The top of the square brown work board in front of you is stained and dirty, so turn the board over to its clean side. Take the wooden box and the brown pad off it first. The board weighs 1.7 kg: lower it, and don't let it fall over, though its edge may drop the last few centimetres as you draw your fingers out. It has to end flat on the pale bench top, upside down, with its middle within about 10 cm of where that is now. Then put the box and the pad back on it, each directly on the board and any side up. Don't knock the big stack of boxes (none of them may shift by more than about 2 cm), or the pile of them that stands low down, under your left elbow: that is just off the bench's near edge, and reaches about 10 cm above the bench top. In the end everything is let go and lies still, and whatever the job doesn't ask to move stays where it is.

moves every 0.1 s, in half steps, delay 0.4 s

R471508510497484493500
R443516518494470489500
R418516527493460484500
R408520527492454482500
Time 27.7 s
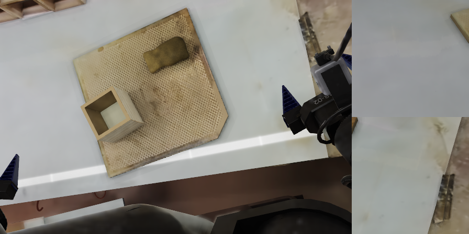C573 R512678291461560570587499550104e563591196 L356677254501558582600500499103e359596144

R410516529493454484494
R422518528495458485494
R426518527495460485495
R428518527493462484500
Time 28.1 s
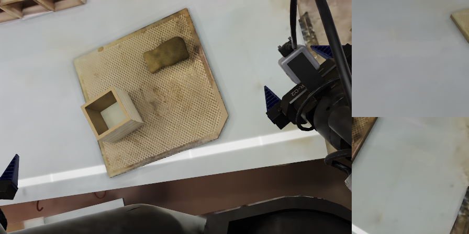C573 R503681294454566559576495564104e568593211 L356677254501558582600500499103e359596144

R426518529493460484500
R421520532494458482500
R415522534494456482495
R408522535494454482495
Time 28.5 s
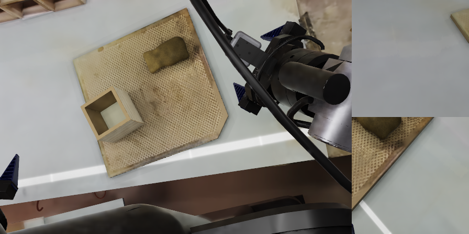C573 R485685299446574540552492585098e567595239 L356677254501558582600500499103e359596144

R408522537494452480495
R407522539492452480500
R418528535493462484500
R430534528495470487500
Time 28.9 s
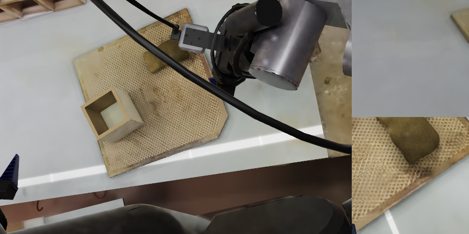C573 R469689303447583518522493597095e555600262 L356677254501558582600500499103e359596144

R456540515496484491500
R467538509499494496500
R491526504
R496508501
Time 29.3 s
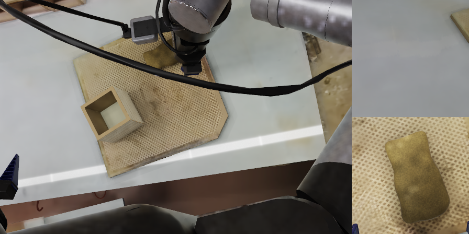C573 R448696310457590495484498599090e529607280 L356677254501558582600500499103e359596144

R501500504
hold
hold
hold
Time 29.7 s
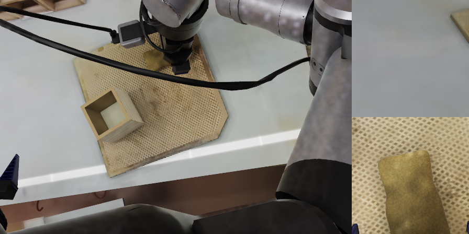C573 R442702311460591491479500598090e517611282 L356677254501558582600500499103e359596144

R490510500
R480520498500498500500
R474528490500496500494
R477530493500498500494
R483528494500498500495
R490524498
R497514497498500500460
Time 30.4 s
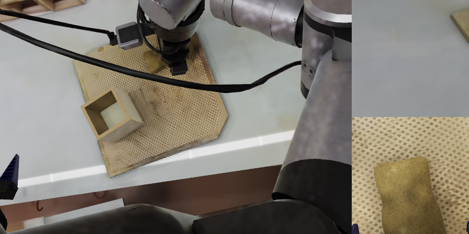C573 R440704311460591491478500598089e515612281 L356677254501558582600500499103e359596144

R501506496498500500460
R501502496500500500460
R499502496500500500470
R498502498500500500476
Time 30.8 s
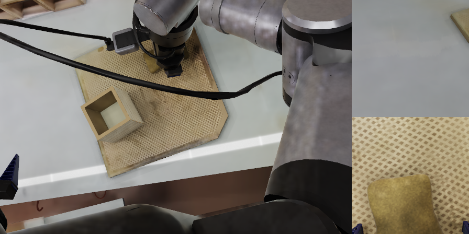C573 R436709310460591491477499597076e510614281 L356677254501558582600500499103e359596144

R500502498498500500476
R500500498498500500476
hold
hold
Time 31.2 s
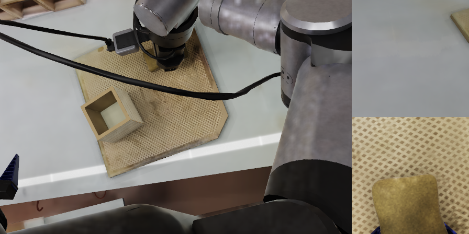C573 R436709310460591491477499597046e510614280 L356677254501558582600500499103e359596144

hold
hold
R506480501500504500490 L525502510495516503500
R514460501500510500490 L551504518489530506500
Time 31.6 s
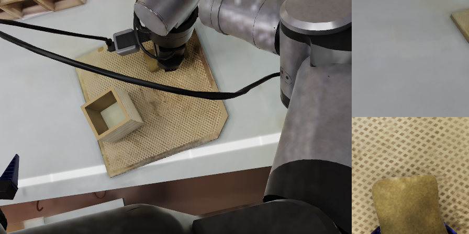C573 R437710310460591490477500597046e510614280 L356677254501558582600500499103e358595145

R543462510502522500490 L574500529486544509500
R564474508502534500490 L583502531484550509500
R588490509500544500490 L587502534484552509500
R592496510500550502490 L585502531483550511500
R602502512500552500490 L581500530485548511500
R598500511502552500490 L579500530486548509500
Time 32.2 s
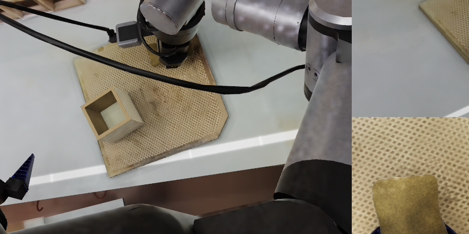C573 R443703311460592496490500600046e519612280 L367679258516565574597504475103e348593154

R600500512502552500490 L575500531486546509500
R598502509500552502490 L571502532486546509500
R590510512500548502490 L571508532488542508500
R580516509500544500490 L569514532490538508500
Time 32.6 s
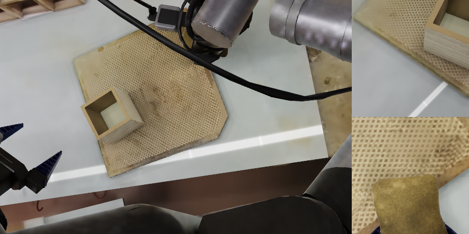C573 R463703314462592511528500596046e536610273 L384680263535576555582505443103e334592175

R552528505500532500490 L554522524493526505500
R530538503502520500490 L538528523495514503500
R512536501500512500490 L516522510495506503500
R506528499 L505506505
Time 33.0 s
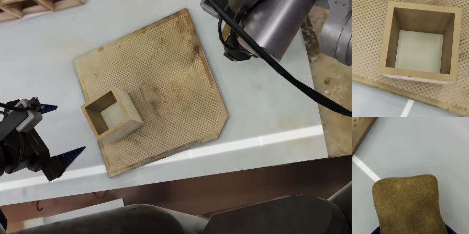C573 R480704317467591523558500582046e547609265 L397681268544582537562502421103e331597195

R502514502
R502506502
hold
hold
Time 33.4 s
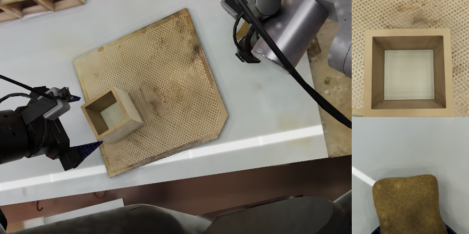C573 R488711317471591529571500570046e548612261 L406685272546585527551500414103e335606206

hold
hold
R500500500502500500533 L503510503
R500500500500500500533 L509522506
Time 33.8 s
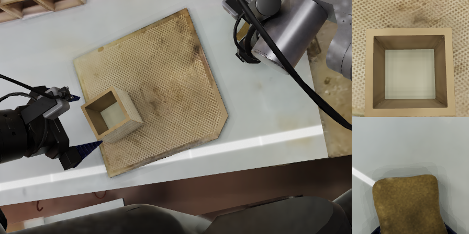C573 R488712317472591529572500570046e547613261 L406685272546585527551500414103e336606206

R500500498500500500525 L514532509
R500498500500500500506 L516536512
R500472498 L518540512
R501446496 L520542513
R478438507502506500507 L518538512
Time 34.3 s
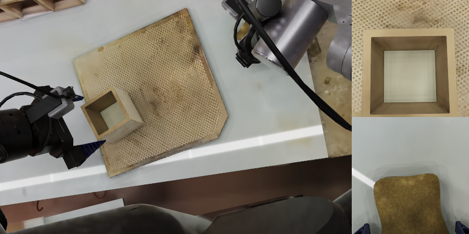C573 R488712318472591529571500570074e548612261 L407688273545585526551500414103e337608207

R455446510502510500507 L516534512
R411466523503514503508 L508518508500500500460
R390486535505518503505 L503504503500500500460
R375496536505520505507 L500498502502500500461
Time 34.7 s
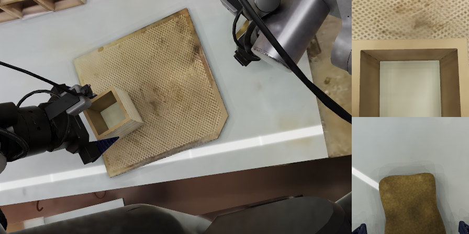C573 R488706317473592529573500569079e548611261 L411696275546585526550500414103e341614209

R381502539503524503505 L500500500502500500466
R377504536503524503507 L496476499500500498466
R382506535504524501505 L488452497500498498466
R395510522502520500505 L461448502502488500490
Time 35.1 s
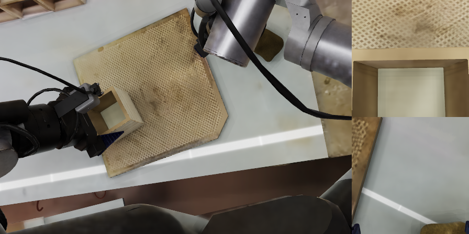C573 R469700322475590535580500560089e537617266 L412700276545585526550500414086e343617210

R403512511502518500500 L440454501502482500490
R426516500502516498500 L410476499500472500490
R438516492502512500500 L393490503502466500490
R472512498500508498500 L380500498500462500490
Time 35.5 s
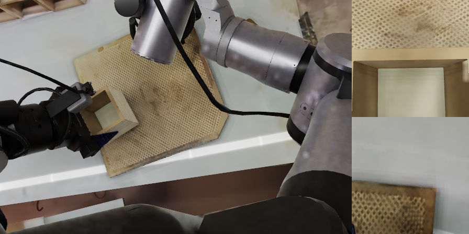C573 R447701329479589540589500546096e515624271 L411695276545585527551500414086e342615209

R492504500 L377500499500460500490
R505500503e507488514 L380504496500464502490
Re509488516 L385506493500466502490
R503498507 L397514485500472500490
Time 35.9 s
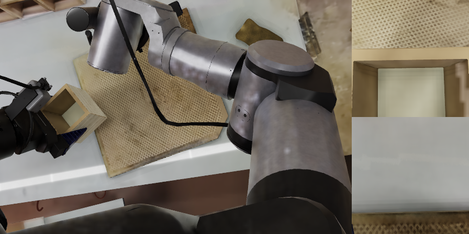C573 R429704329483588544593500536099e496625270 L391690276539585536569500427086e335605199

L406520479500478500490
L419522476500484502490
L431520479500488502490
L462512487500494502490
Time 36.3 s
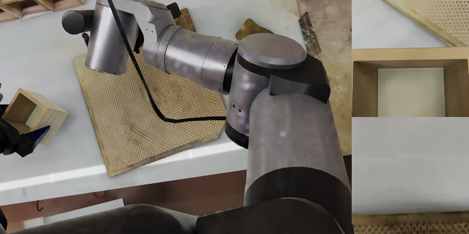C573 R429704329484588544594500535099e494623272 L368690275529585545585500447086e331597191

Re508492510 L485504495
Re506492510
hold
hold
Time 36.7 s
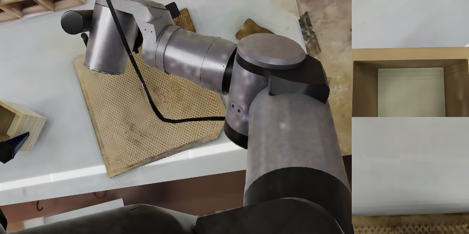C573 R428704329484588544594500535099e494623272 L353694271524585547590500456086e331593188

hold
hold
hold
hold
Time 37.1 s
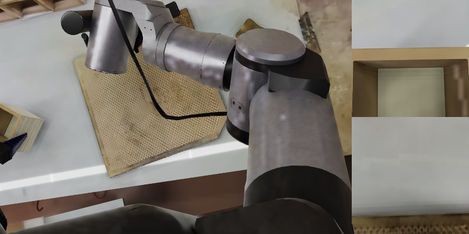C573 R429704329484588544594500535099e494622273 L353695271523585547590500456086e331593187

hold
R498508510
R493516521
R491524521
R492528519
R498530510
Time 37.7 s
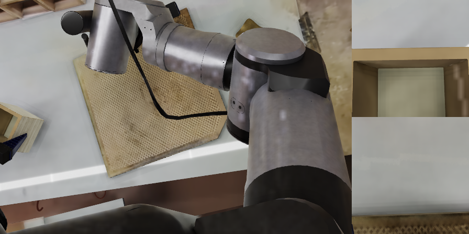C573 R429704330484588544594500535099e494622273 L353695271523585547590500456086e331592187

R500526502
R498514498e495494505
R497504497e501494506
R503500497
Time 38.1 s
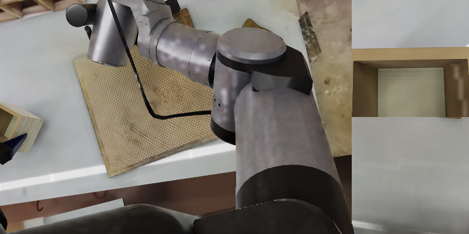C573 R427709334484588544594500535099e489621273 L353695271523585547590500456086e331592187

R507504487
R511508478
R510512472
R516512463496502499500
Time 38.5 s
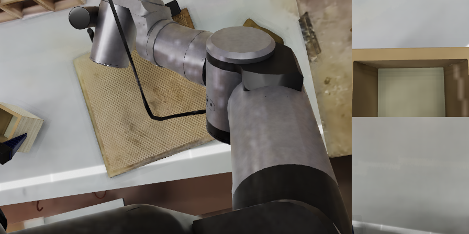C573 R427712333484588544594500535099e488620273 L353695271523585547590500456086e331592187

R523516450492504498500e531508499
R528518437488506497500e535510498
R535520424487506495500
R539524414485506495500
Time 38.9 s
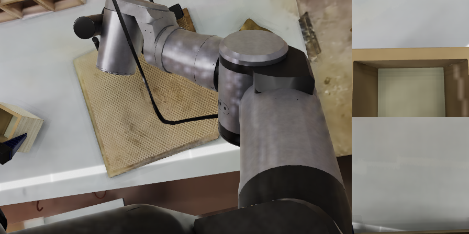C573 R428712332483588545594500535099e491622273 L353694271523585547590500456086e331592187

R500500500500500500500
R500500500500500500500
R497508505
R495506503
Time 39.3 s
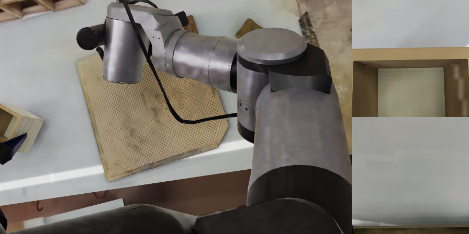C573 R432710326485588545595500532099e497623273 L353694271523585547590500456086e331592187

R493504503
R496502499
R492502508
R492500507
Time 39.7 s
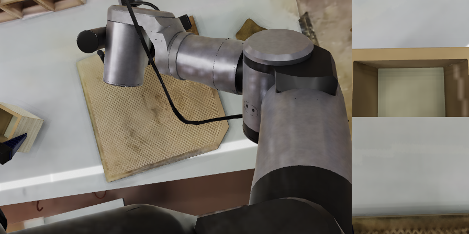C573 R433710325486589544595500531099e498623273 L353694271523585547590500456086e331592187

R495502503
R494506507e490500500
R495500503
hold
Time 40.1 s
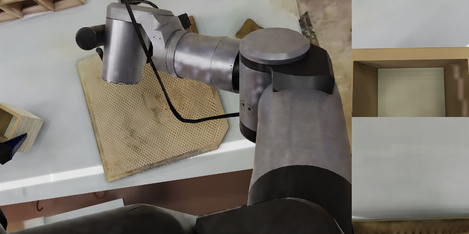C573 R433710326486589544595500531099e497623273 L353694271523585547590500456086e331592187

hold
R495498505494500499500
R494494511488500497500
R490494516485500495500
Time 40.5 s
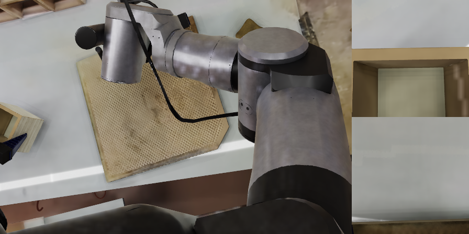C573 R432710326486589544595500531099e496622273 L353694271523585547590500456086e331592187

R488496518481500494500
R488502516483500494500
R495510515489502495500
R499514506494502499500
R500514502
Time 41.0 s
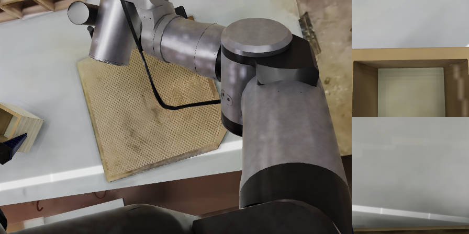C573 R432710328488592537595500531099e492620275 L353694271523585547590500456086e331592187

R500510500e485492501
R495502497e489492502
R503500495500498498500
R507500487
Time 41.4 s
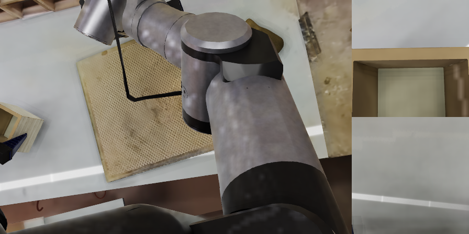C573 R430712330491595529595500531099e481614276 L353694271523585547590500456086e331592187

R507502479496500499500
R508504475492500498500
R511504470488502497500
R516504465487502495500
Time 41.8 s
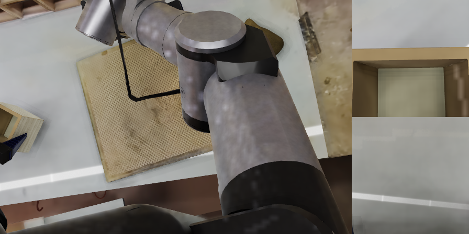C573 R430712330491596528595500531099e480614276 L353694271523585547590500456086e331592187

R521506453483504494500
R523508444479504493500
R524512438479502493500
R525512434480502496500e527504506
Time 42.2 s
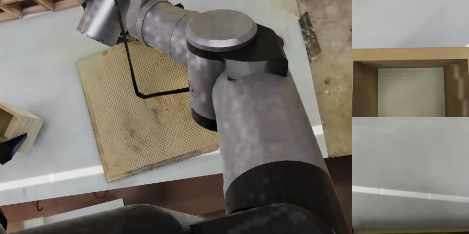C573 R432712327492597525595500530099e483615277 L353694271523585547590500456086e331592187

R528514428486502497500e544510506
R531514425489502495500
R500500500500500500500
R500500500500500500500
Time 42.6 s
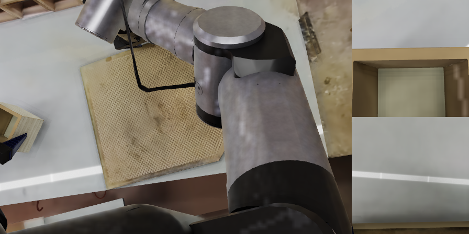C573 R435711321495599516596501528099e485615278 L353694271523585547590500456086e331592187

R499506485
R501508494
R495500503e494498501
R496498499
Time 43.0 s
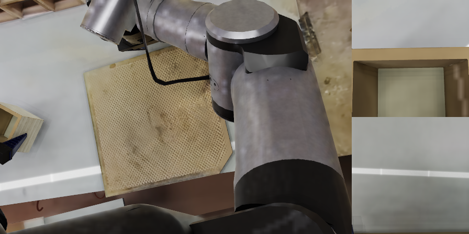C573 R437710319495599515597501525099e489614279 L353694271523585547590500456086e331592187

R497498497
R497500497
hold
hold
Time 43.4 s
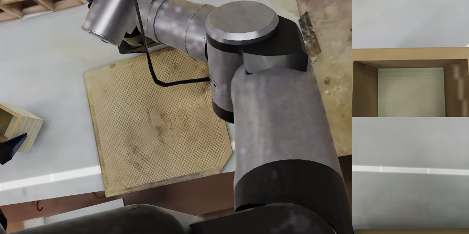C573 R438711318496599514597500525099e489615279 L353694271523585547590500456086e331592187

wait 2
R500502500496500499500
R500506502494502499500
R499506506493504496500
R499506504493502496500
R500502498494502499500
R506502491494502499500
R508504483492500498500
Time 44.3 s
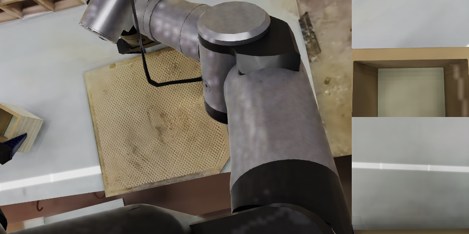C573 R437712318497599511597500525099e486614279 L353694271523585547590500456086e331592187

R509504479492500498500
R511504476492500498500
R516506467488500497500
R517506459486500497500
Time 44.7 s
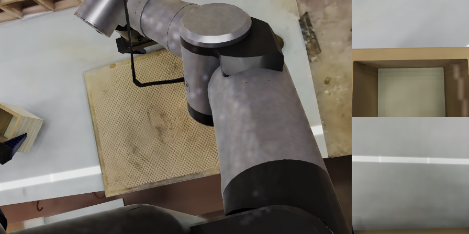C573 R438712317498600507597500524099e482613278 L353694271523585547590500456086e331592187

R518506455484500497500
R513508462486500497500e503496505
R513508460486498497500e505496503
R500500500500500500500
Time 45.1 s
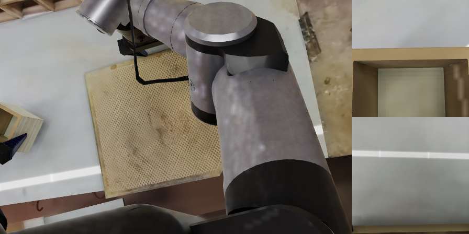C573 R439712315499600504597500524099e483613278 L353694271523585547590500456086e331592187

R500500500500500500500
R489500514
R492500510
R497498503e492500498
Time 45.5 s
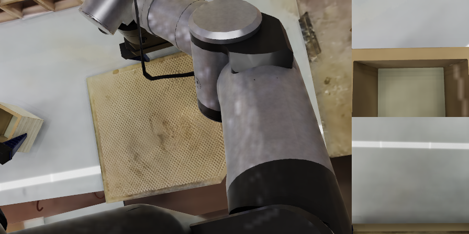C573 R440712312499600499597501523099e484613279 L353694271523585547590500456086e331592187

hold
hold
hold
hold
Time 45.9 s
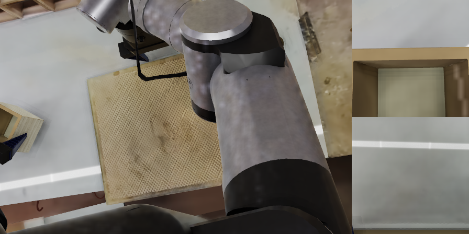C573 R439712313499600500597501523099e483612279 L353694271523585547590500456086e331592187

R502502492
R505508485496500499500
R509510486495500497500
R508510483
R505506487
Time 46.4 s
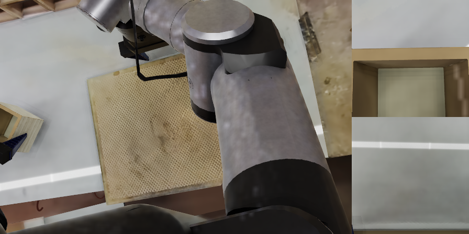C573 R439712312499600499597501523099e483612279 L353694271523585547590500456086e331592187

R506506483496500499500
R509506477494500499500
R510504475493500496500
R510504474493498496500
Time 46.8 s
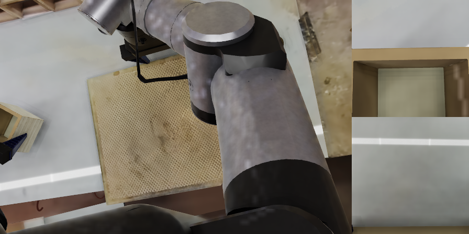C573 R440713311499600498597501522099e483613278 L353694271523585547590500456086e331592187

R508508471493498496500
R508508473492498498500
R508508473492500498500
R509508469493500496500
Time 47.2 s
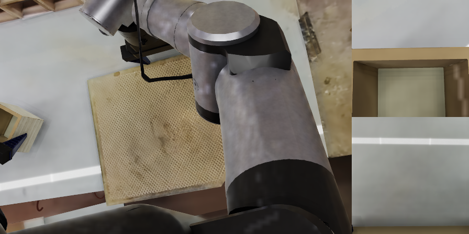C573 R440713310499600498598501522099e484613279 L353694271523585547590500456086e331592187

R509506467491500496500e505496503
R509510467491498496500e502496502
R510508475495498497500
R509506477
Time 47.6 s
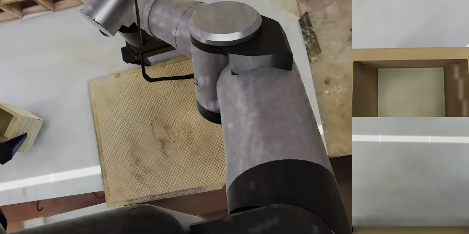C573 R441713309500600497598501522099e484613279 L353694271523585547590500456086e331592187

R510504474494498499500
R510504472493498496500
R508508473493498496500
R507508477493498496500
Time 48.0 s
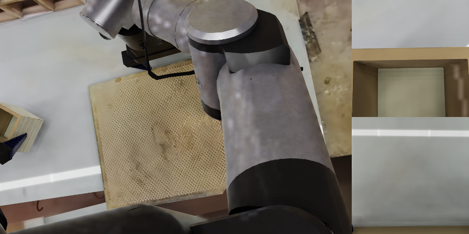C573 R441713307501600494598501522099e485612279 L353694271523585547590500456086e331592187

R507506477495500497500
R507504477495500497500
R507504479494498499500
R500500500500500500500
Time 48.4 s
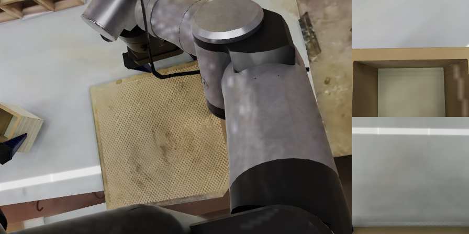C573 R442713306501600494597501522099e486613279 L353694271523585547590500456086e331592187

hold
hold
hold
hold
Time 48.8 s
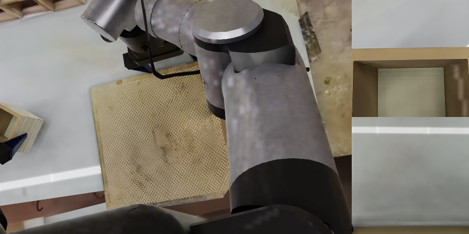C573 R442713305501600493598500522099e487613280 L353694271523585547590500456086e331592187

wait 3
R500488502506498501500
R501474506513496505500
R507468506518492510500
R512470501520492513500
R519476488520490519500
R525480479519490525500
R537480469522490529500
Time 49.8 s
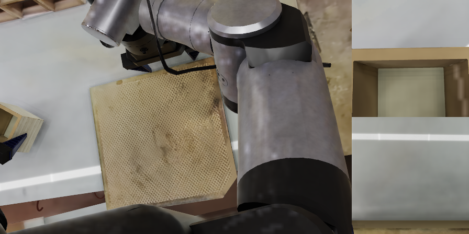C573 R442709306499600499597501523099e494613281 L353694271523585547590500456086e331592187

R538476465523488534500
R546474459525486536494
R546472459528486539494
R551472454528488541494
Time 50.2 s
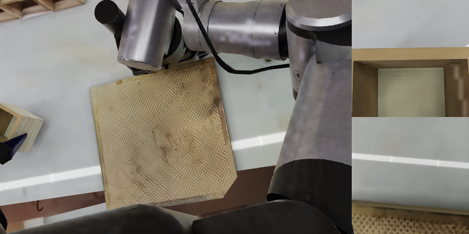C573 R446705304487598512596509528099e512613281 L353694271523585547590500456086e331592187

R551470454528488541500
R553474454525490536500
R551478456521492535500
R549486445509504533493
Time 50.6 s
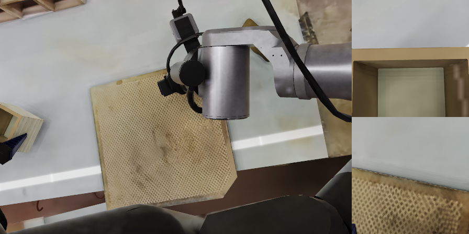C573 R455700298460587529588527540094e541611269 L353694271523585547590500456086e331592187

R551496437498514528493
R542498419487524530491
R545504409479530530494
R545506399477532532491
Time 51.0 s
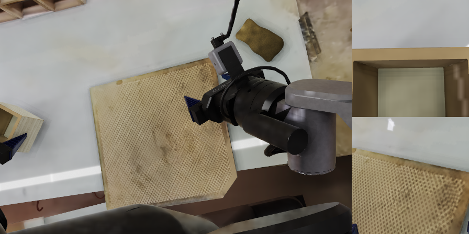C573 R464693288432562540572544553090e560607242 L353694271523585547590500456086e331592187

R545506399477532532494
R544508395475532531491
R543508397475532529494
R538512402475532529491
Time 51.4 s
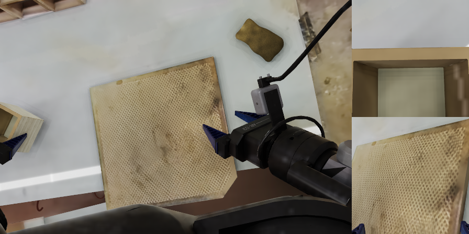C573 R471692270426550546566566535079e562607214 L353694271523585547590500456086e331592187

R533518405475534529494
R513536423480536526500
R497552438482540525500
R482564461487542522500
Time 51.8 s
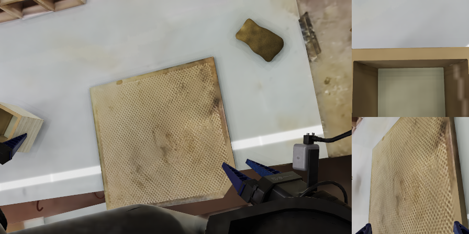C573 R478693252427541554555583511069e557604195 L353694271523585547590500456086e331592187

R475574472488540518500
R476564480491534514500
R481554484492528510500
R492530490495514505500
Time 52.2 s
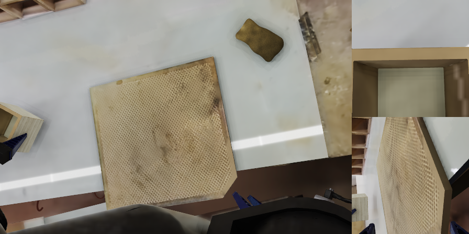C573 R480700236438535570532593483063e543610184 L353694271523585547590500456086e331592187

R499510496
R506502501
R504500501
R504500501
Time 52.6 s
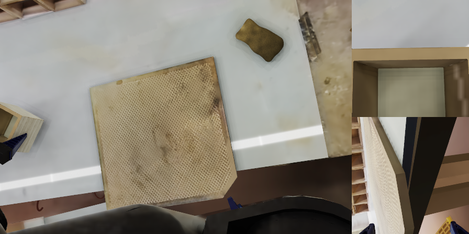C573 R475712232452534581517594471063e526622183 L353694271523585547590500456086e331592187

R504500501
hold
hold
hold
hold
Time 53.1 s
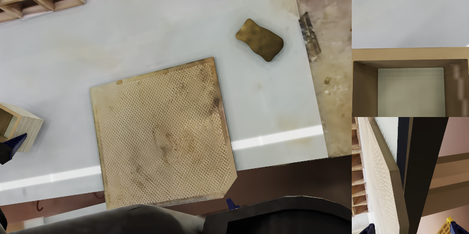C573 R475712232452534581516594470063e524623183 L353694271523585547590500456086e331592187

R490500518500500498493
R480502535500500498493
R471498549502502500487
R470500553502500502491
R474496545502500502491
R481496533500502502495
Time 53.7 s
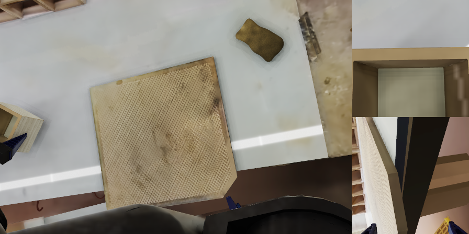C573 R474713234452535581518594470059e525623184 L353694271523585547590500456086e331592187

R490498516500502500460
R494498507500500500460
R498500502500500500470
R497498503500500500479
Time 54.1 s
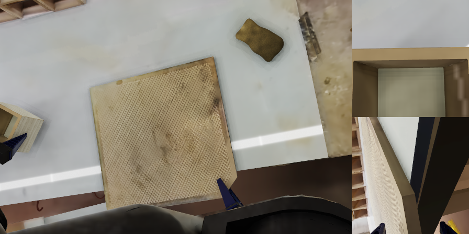C573 R469713242452534581517594471045e524625185 L353694271523585547590500456086e331592187

R498498502500500500479
R496498501502500502479
R495498503
R497498503
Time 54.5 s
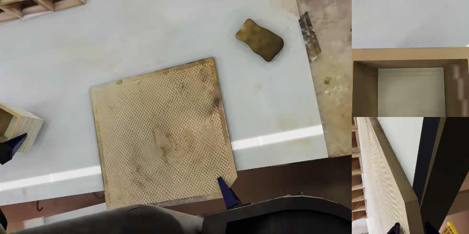C573 R469713243453535581518594470022e524625185 L353694271523585547590500456086e331592187

R498498502
R498498502
R498498502
R498498502
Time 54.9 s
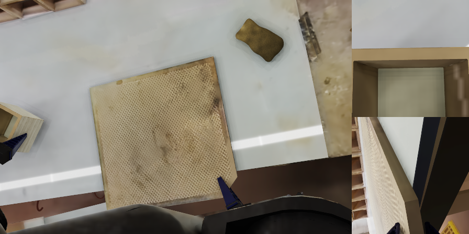C573 R469713243452534581518594471022e525624185 L353694271523585547590500456086e331592187

R497498503
R497498503
R497474503
R497448503
R496418507
R494406511502502502481
R490400516502502502483
R487398522503500503485
R494404546507490495487
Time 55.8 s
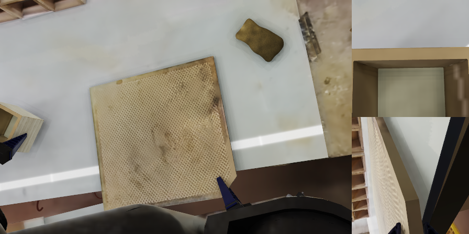C573 R469707244452535581518594470019e528620181 L353694271523585547590500456086e331592187

R504414566510480490489
R512420593516468485489
R517426606516460481490
R512428613521456478490
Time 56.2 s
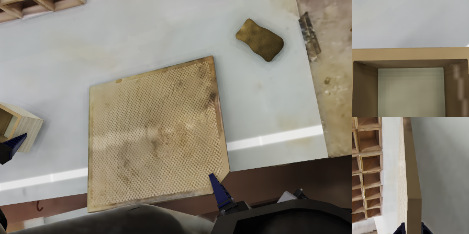C573 R468690247452536580520593469012e536607176 L353694271523585547590500456086e331592187

R504428610523456479490
R495432605523456480490
R487434604524454483490
R480438592526456485490
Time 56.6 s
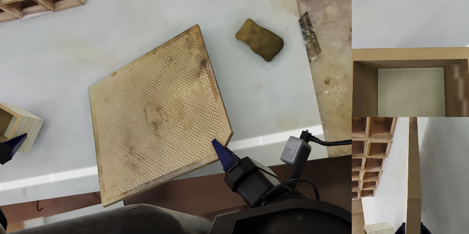C573 R471677264439539569539591483011e553600188 L353694271523585547590500456086e331592187

R476442583526460485490
R475452566521466488491
R477458558519468490491
R477464548518470492491
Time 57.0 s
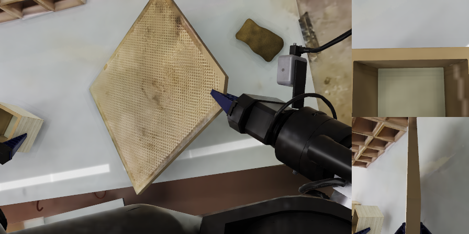C573 R471666284425541552553584510010e568594218 L353694271523585547590500456086e331592187

R476464542518472494491
R478468536516476493491
R476468536518476494491
R474468535520474494491
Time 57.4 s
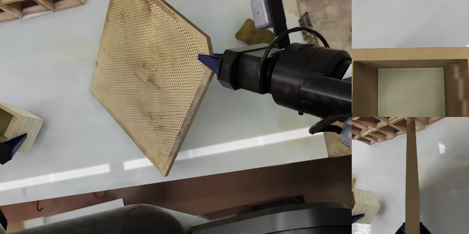C573 R467658296418543538556576534010e569583244 L353694271523585547590500456086e331592187

R474468535520472494491
R468464534524466493491
R464460533528462492491
R463460529530460492491
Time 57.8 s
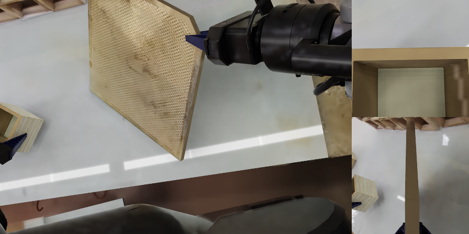C573 R463653302415544529553569549010e566576255 L353694271523585547590500456086e331592187

R462460524532460495491
R464464517534460495491
R467464511533460497491
R473468500535460498491
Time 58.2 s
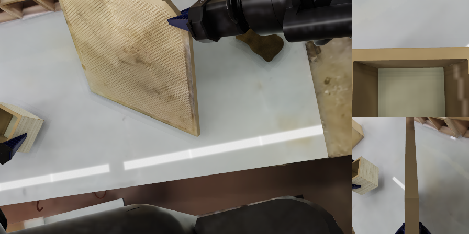C573 R456647308412545514539554574010e559572266 L353694271523585547590500456086e331592187

R477470491537462500491
R483474482538462502491e497504503
R489478477538464504491
R499484467538466504491
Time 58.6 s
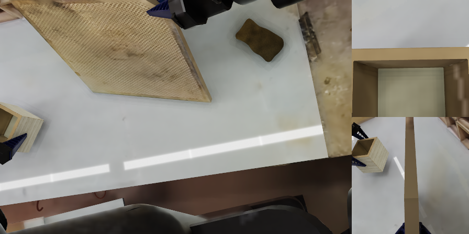C573 R450641309412547498516533593010e554571273 L353694271523585547590500456086e331592187

R505486458539468507491
R513494450541470507491
R519498443541472507491
R524506436543474510491
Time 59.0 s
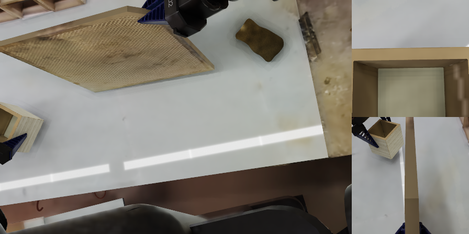C573 R447638305414549488491509599010e553572274 L353694271523585547590500456086e331592187

R528512430543478510491
R528518430539484509491
R528522430535486508491
R524524438529490506491
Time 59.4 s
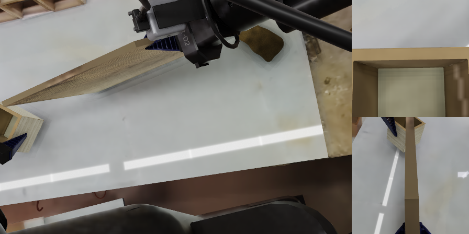C573 R450638294415550483469479593010e557570269 L353694271523585547590500456086e331592187

R519524441527492506491
R516520448521494505491
R513516458518496504491
R505506477507498504491
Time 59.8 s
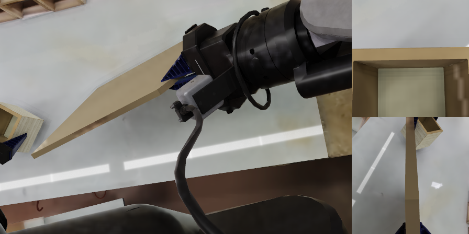C573 R457644278414550487458447574010e564567258 L353694271523585547590500456086e331592187

R500498490
R497496497
R497496497
R497496497
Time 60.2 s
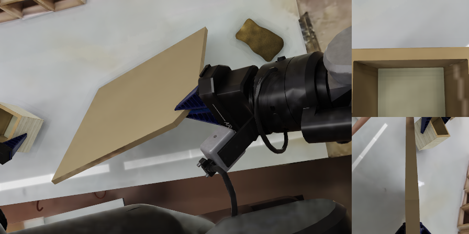C573 R461648269413549492457435563010e567566252 L353694271523585547590500456086e331592187

R497496497
R497496497
R497496497
R497496497
R498498498
R498498498
hold
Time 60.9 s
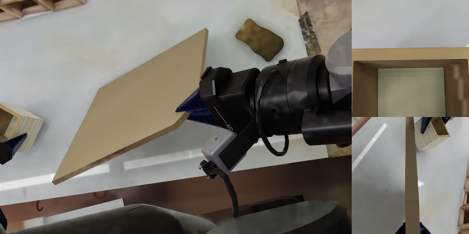C573 R461648269413549492458435563010e567566252 L353694271523585547590500456086e331592187

R503508484508498502491
R506516471514498501491
R508522463516500502491
R509526459518500502491
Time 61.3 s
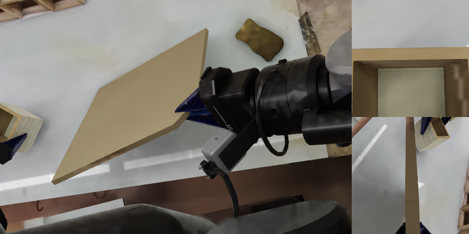C573 R461648269413549492458435563010e567567251 L353694271523585547590500456086e331592187

R510532453520500502491
R509536451522500501491
R509544443527500500491
R508552434533502501491
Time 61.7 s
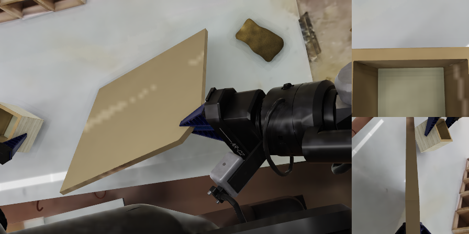C573 R462651264413548495457429556010e568568248 L353694271523585547590500456086e331592187

R512564435531502501491
R518572438527502500491
R530584457515502499505
R541594474503504497500
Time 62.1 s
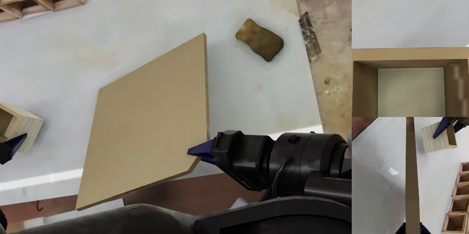C573 R463660252412547504458417537010e571579232 L353694271523585547590500456086e331592187

R546604486499502494508e470556452
R541602491e464562457
R535598498499502496508
R531594499
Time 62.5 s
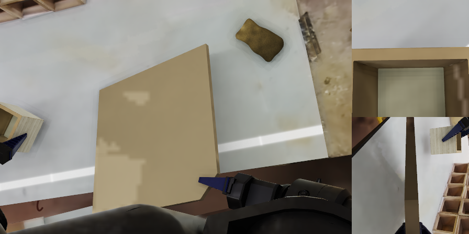C573 R467673242411544512460411523011e568592211 L353694271523585547590500456086e331592187

R521584497498500498507
R517578498e456558486
R513566499498502498506e457550482
R512556501
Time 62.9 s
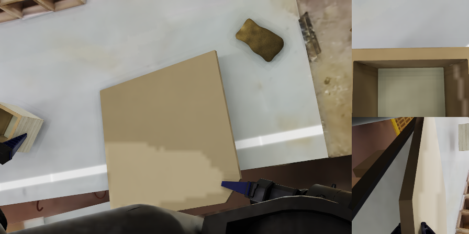C573 R473692240411545512459412523017e561604204 L353694271523585547590500456086e331592187

R510546502
R506538501
R504530499
R504526499e475520490
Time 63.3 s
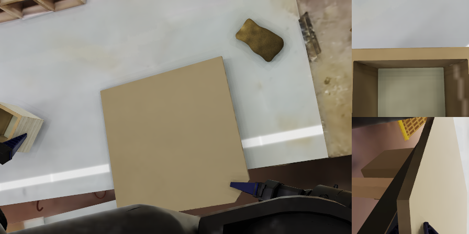C573 R475706239411545512459412523020e553614203 L353694271523585547590500456086e331592187

R502516500e480514487
R504508501
R502508500
R502508498
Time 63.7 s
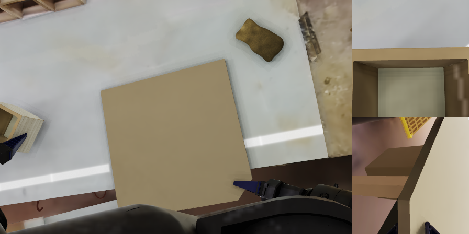C573 R476712240411545512459412523022e549619204 L353694271523585547590500456086e331592187

R502508498
R502508498
R502508498
R502508498
R502508498500500498525
R502508498500500498525
R507510497499500496517
R507510495
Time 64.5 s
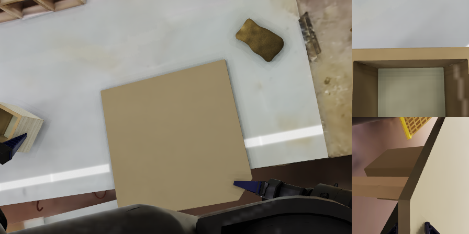C573 R476713240411544512459412523022e547621202 L353694271523585547590500456086e331592187

R505504495
R503502497
hold
R524500495
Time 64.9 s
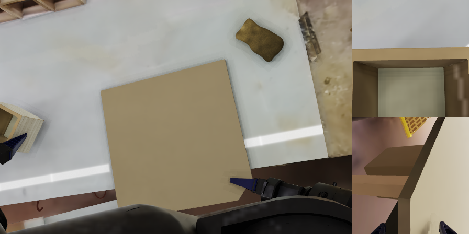C573 R476713240412545513459412523046e547621202 L353694271523585547590500456086e331592187

R544500493
R559500495495508497500
R556496496491514496500
R540492495480526496500e503472458
R522488501473536494500e502462445
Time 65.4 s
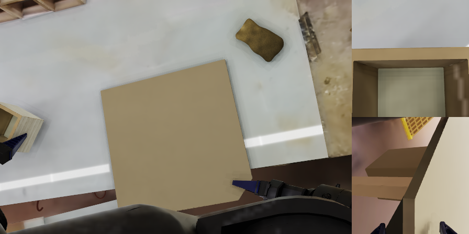C573 R479713239411545512458412523046e548620202 L353694271523585547590500456086e331592187

R507486504469542491494
R503484503467544491494
R502482500467544493491
R500482500467544493494
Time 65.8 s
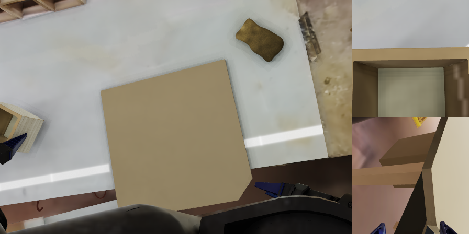C573 R489713238415550519460417539046e550615197 L353694271523585547590500456086e331592187

R498484500467544493492
R493486496467544493494
R489492494465544492493
R481494492465544492495
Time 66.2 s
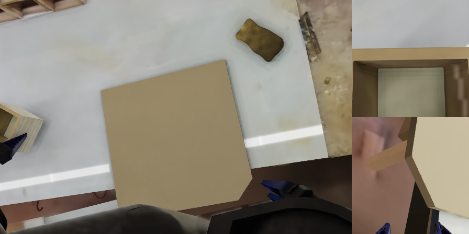C573 R491711238428562531472433569037e552605189 L353694271523585547590500456086e331592187

R479496491467544493494
R477496491466544495500
R479500491466544495494
R479500493467544493495
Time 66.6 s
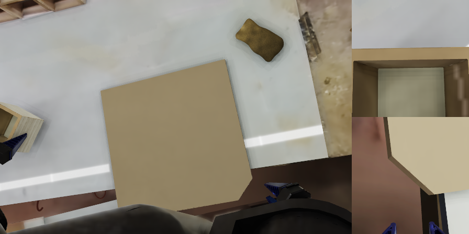C573 R491710237445576535495456590028e556599190 L353694271523585547590500456086e331592187

R476500497467544493494
R475500501468542495500
R476502507475536494500
R481504512479532495500
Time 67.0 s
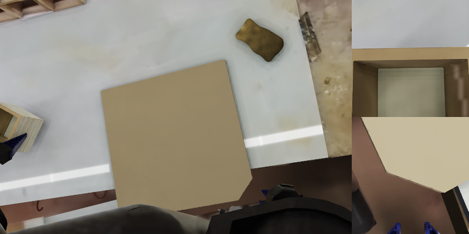C573 R489711234461587529525479595021e557602193 L353694271523585547590500456086e331592187

R487500512488518499500
R496498509
hold
hold
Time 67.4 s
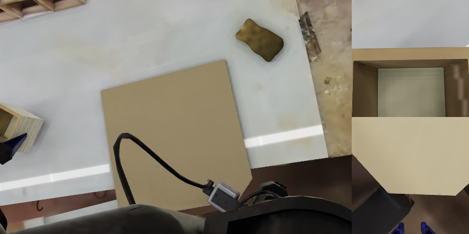C573 R486712233472594519548496588016e551610193 L353694271523585547590500456086e331592187

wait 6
R494500507
R488500516
R481500522
R480500524502498500500
R480498524
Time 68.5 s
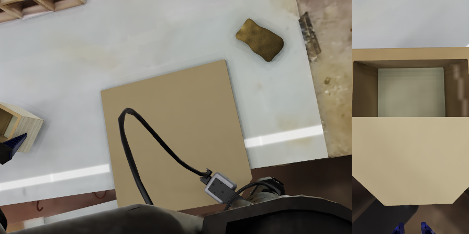C573 R484712235474595516555501584016e549614194 L353694271523585547590500456086e331592187

R475496529
R467494536
R462492543505498505500
R445492562507498508500e472542533
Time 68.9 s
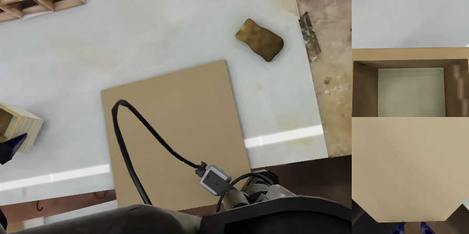C573 R482712238475596515554501584016e547617196 L353694271523585547590500456086e331592187

R447492562508498508500
R459490546507498506500
R468496532
R466494533505500505500
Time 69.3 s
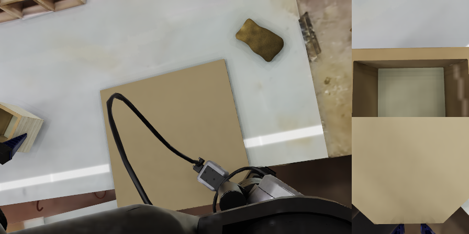C573 R481713240477597513553501585016e545620199 L353694271523585547590500456086e331592187

R452494551507500508500e473530529
R446492558506498510500e472532533
R446492558507498508500
R429492570510498512500e461538536
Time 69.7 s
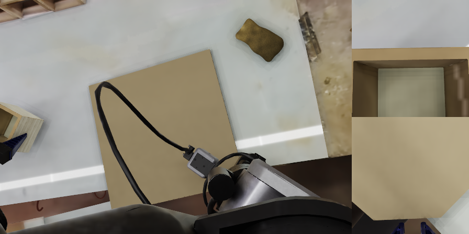C573 R477712245477596513552501585016e543625203 L353694271523585547590500456086e331592187

R500500500500500500500
R500500500500500500500
R511502488
R511504486
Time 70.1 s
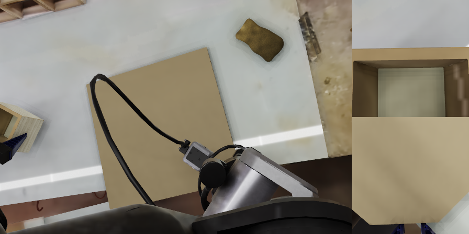C573 R478713245480597510552502586016e541627206 L353694271523585547590500456086e331592187

hold
hold
R500480502502502502500 L532500505
R501462504505504505500 L563498510
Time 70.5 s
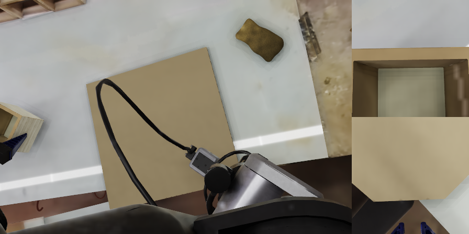C573 R480713243481598509552502586016e542626204 L353694271523585547590500456086e331593187

R509454535507508508516 L599492516
R513454560508508510516 L607490517
R519458598510508508525 L615490517
R521464617510508508517 L615490519
R524470630512510509524 L614488521
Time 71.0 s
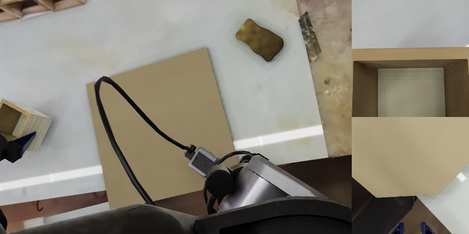C573 R480708244478597511553502584019e544624204 L360695272522586547590501457086e332597187

R529478629510510508516 L615490519
R533488630508508508518 L609494518
R534492633509508506510 L603498517
R539498631509508506514 L588508517
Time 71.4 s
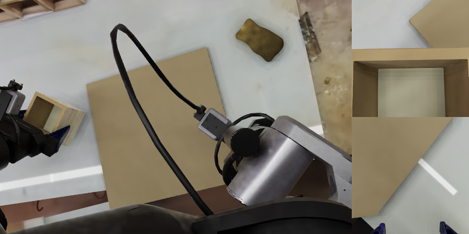C573 R483700264472594518558501581050e549622212 L382694275522585547590501457086e339611189

R537500629508508508510 L576516517
R532510614507508506512 L553524512
R523518599505508503508 L539526507
R507530563 L520524504
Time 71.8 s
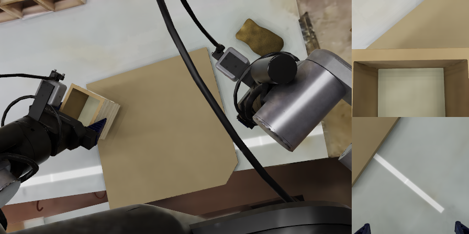C573 R488697286468592524562501578071e552622224 L401693278522585547590501457086e349624194

R496538538 L510518502
R493526513 L502508502
R499510504
L504500501500500498518
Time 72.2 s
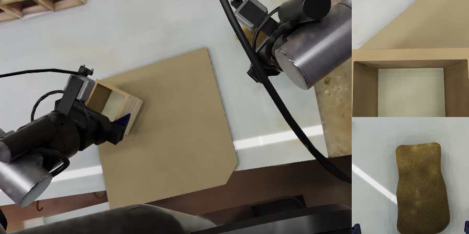C573 R494699311465589531566500575087e550622236 L413698281523585547590500456086e358631198

L504500501500500498518
L502502500500500500515
hold
hold
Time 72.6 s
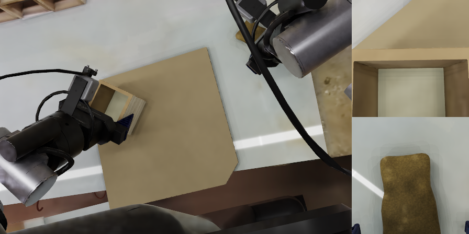C573 R493703314465588531567500575088e547624239 L414699281523585547590500457087e359632198

hold
hold
hold
hold
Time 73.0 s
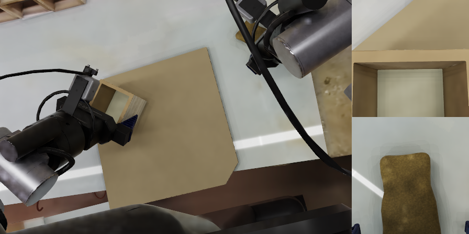C573 R493703314465588531567500575088e547624239 L414699281523585548590500457102e358632198

L497476495
L494452490
L490430490
L488424487
L467432484505500497500
L447444482509500498500
L417466478509498498500
L405476475510500494500
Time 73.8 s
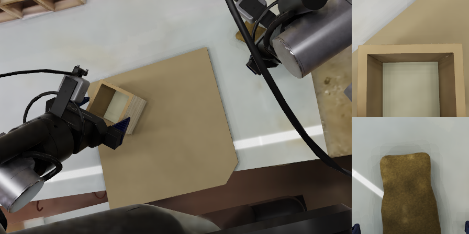C573 R493703314465588531567500575088e547624239 L412690278523585547590500456102e355629197

L389484473511498496500
L393482474511498496500
L403488474507498497500
L411490478506498499500
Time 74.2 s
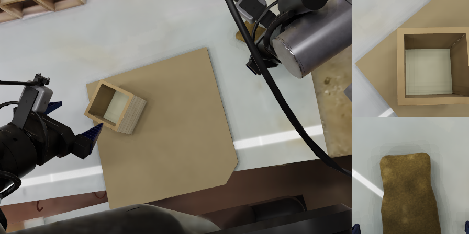C573 R493703314465588531567500575088e547624239 L400680274526582551590499456102e345618188

L450496487
L480502496
hold
hold
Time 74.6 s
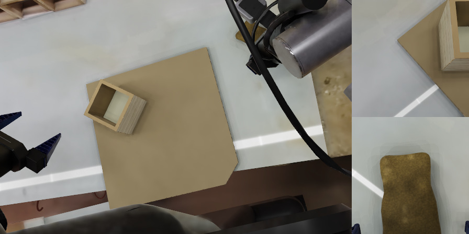C573 R493703314465588531567500575088e547624239 L380677269528577557590499456102e335597176

R490510506
R481518512
R477526513
R480530514
R488528510500500500495
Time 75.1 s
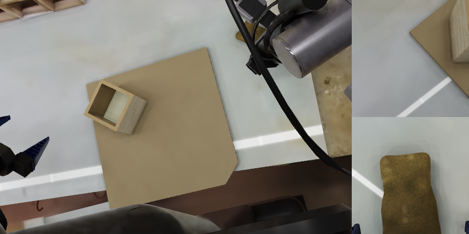C573 R493703314465588531567500575088e547624239 L376677268528577558590500457102e334592175

R492524507500500500495
R497514503500500500460
R498504500500500500460
R500500500500500500460
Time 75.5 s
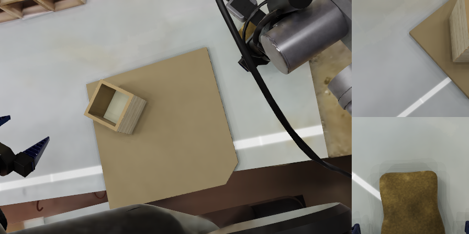C573 R488709317465588531566500575087e542627242 L376677268528577558590500457102e334592175

R500500500500500500470
R500500500500500502477
R500500500500500502477
R502500498500502500477
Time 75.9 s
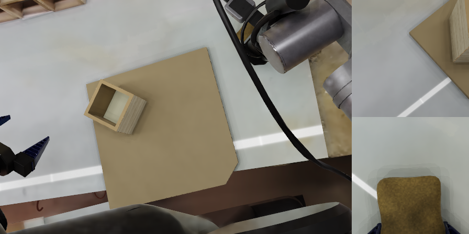C573 R488711318465588531566500575051e541628243 L376677268528577558590500457102e334592175

hold
hold
hold
hold
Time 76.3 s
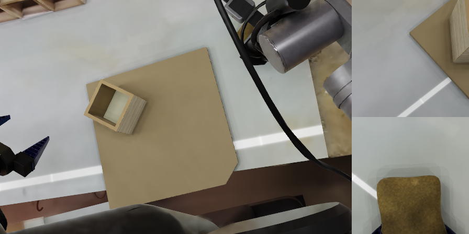C573 R487711318465588531566500575044e541628243 L376677268528577558590500457102e334592175

R495478495
R488456491
R466452476
R448460456
R421480429
R407492420
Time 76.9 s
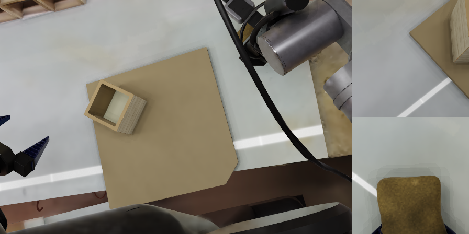C573 R487709317465588531567501574044e541628242 L376677268528577558590500457102e334592175

R399496410
R403496413
R408500418
R414506424
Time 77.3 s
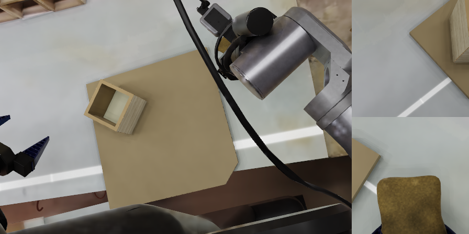C573 R478702309466588532568499574044e540630238 L376677268528577558590500457102e334592175

R439518443
R460528460
R485530482
R494528490e501500506
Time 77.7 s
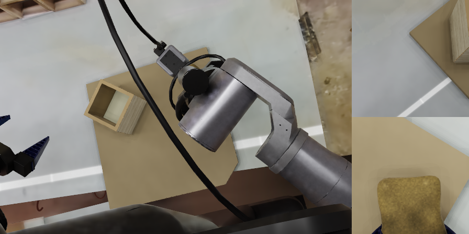C573 R457703290466588532567499574044e529637229 L376677268528577558590500457102e334592175

R500516500e504498511
R502506502
hold
hold
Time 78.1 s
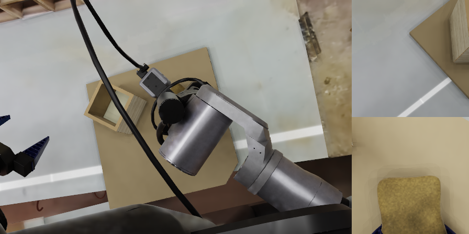C573 R450707284464588531567500574044e524639225 L376677268528577558590500457102e334592175

hold
R500500500500500500534
R500500500500500500534
R500500500500500500526
R500500500500500500506
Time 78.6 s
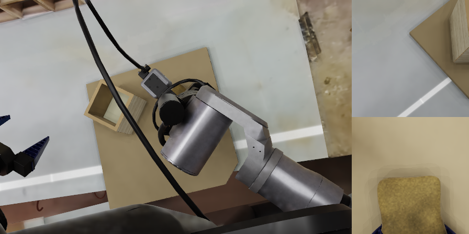C573 R450709284465588532567500574044e525638226 L376677268528577558590500457102e334592175

hold
hold
hold
R505478495
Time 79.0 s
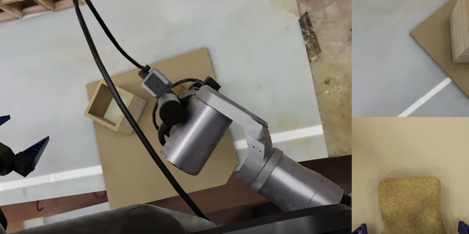C573 R450709284465588532567500574077e525638226 L376677268528577558590500457102e334592175

R512456490
R521440490502500502506
R530434494502500502506
R551440511505500505507
R568448527508500508500
R586458537508500508506
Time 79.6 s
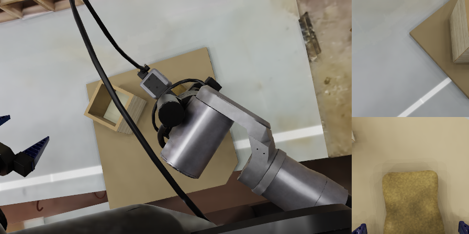C573 R452703282465588531567500575078e528637226 L376677268528577558590500457102e334592175

R589460542510500508500
R583466541511502506505
R573472532508502508500
R541484517
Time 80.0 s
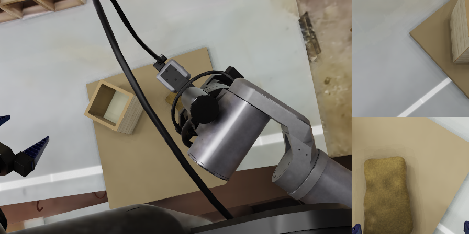C573 R463692285461585534566501575087e539631224 L376677268528577558590500457102e334592175

R519496506
hold
hold
hold
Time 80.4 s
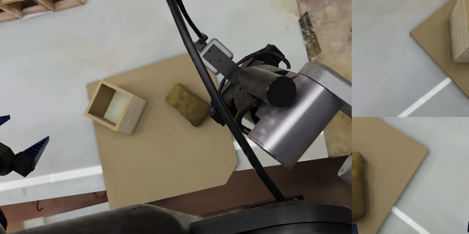C573 R477685292455581539566501575092e553620222 L376677268528577558590500457102e334592175

hold
hold
hold
hold
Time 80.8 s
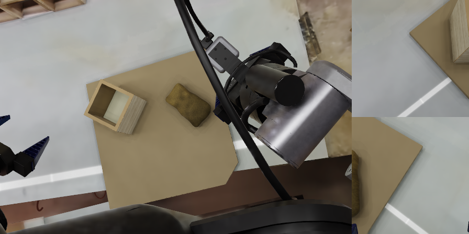C573 R479685292456581539567500575092e554619221 L376677268528577558590500457102e334592175

hold
hold
hold
hold
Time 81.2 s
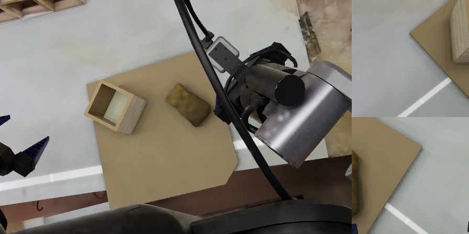C573 R479685292456581539567500575092e554619221 L376677268528577558590500457102e334592175

hold
hold
hold
hold
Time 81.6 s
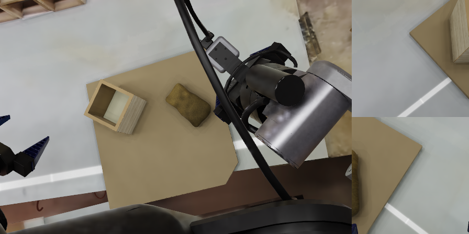C573 R479685292456581539567500575092e554619221 L376677268528577558590500457102e334592175

done
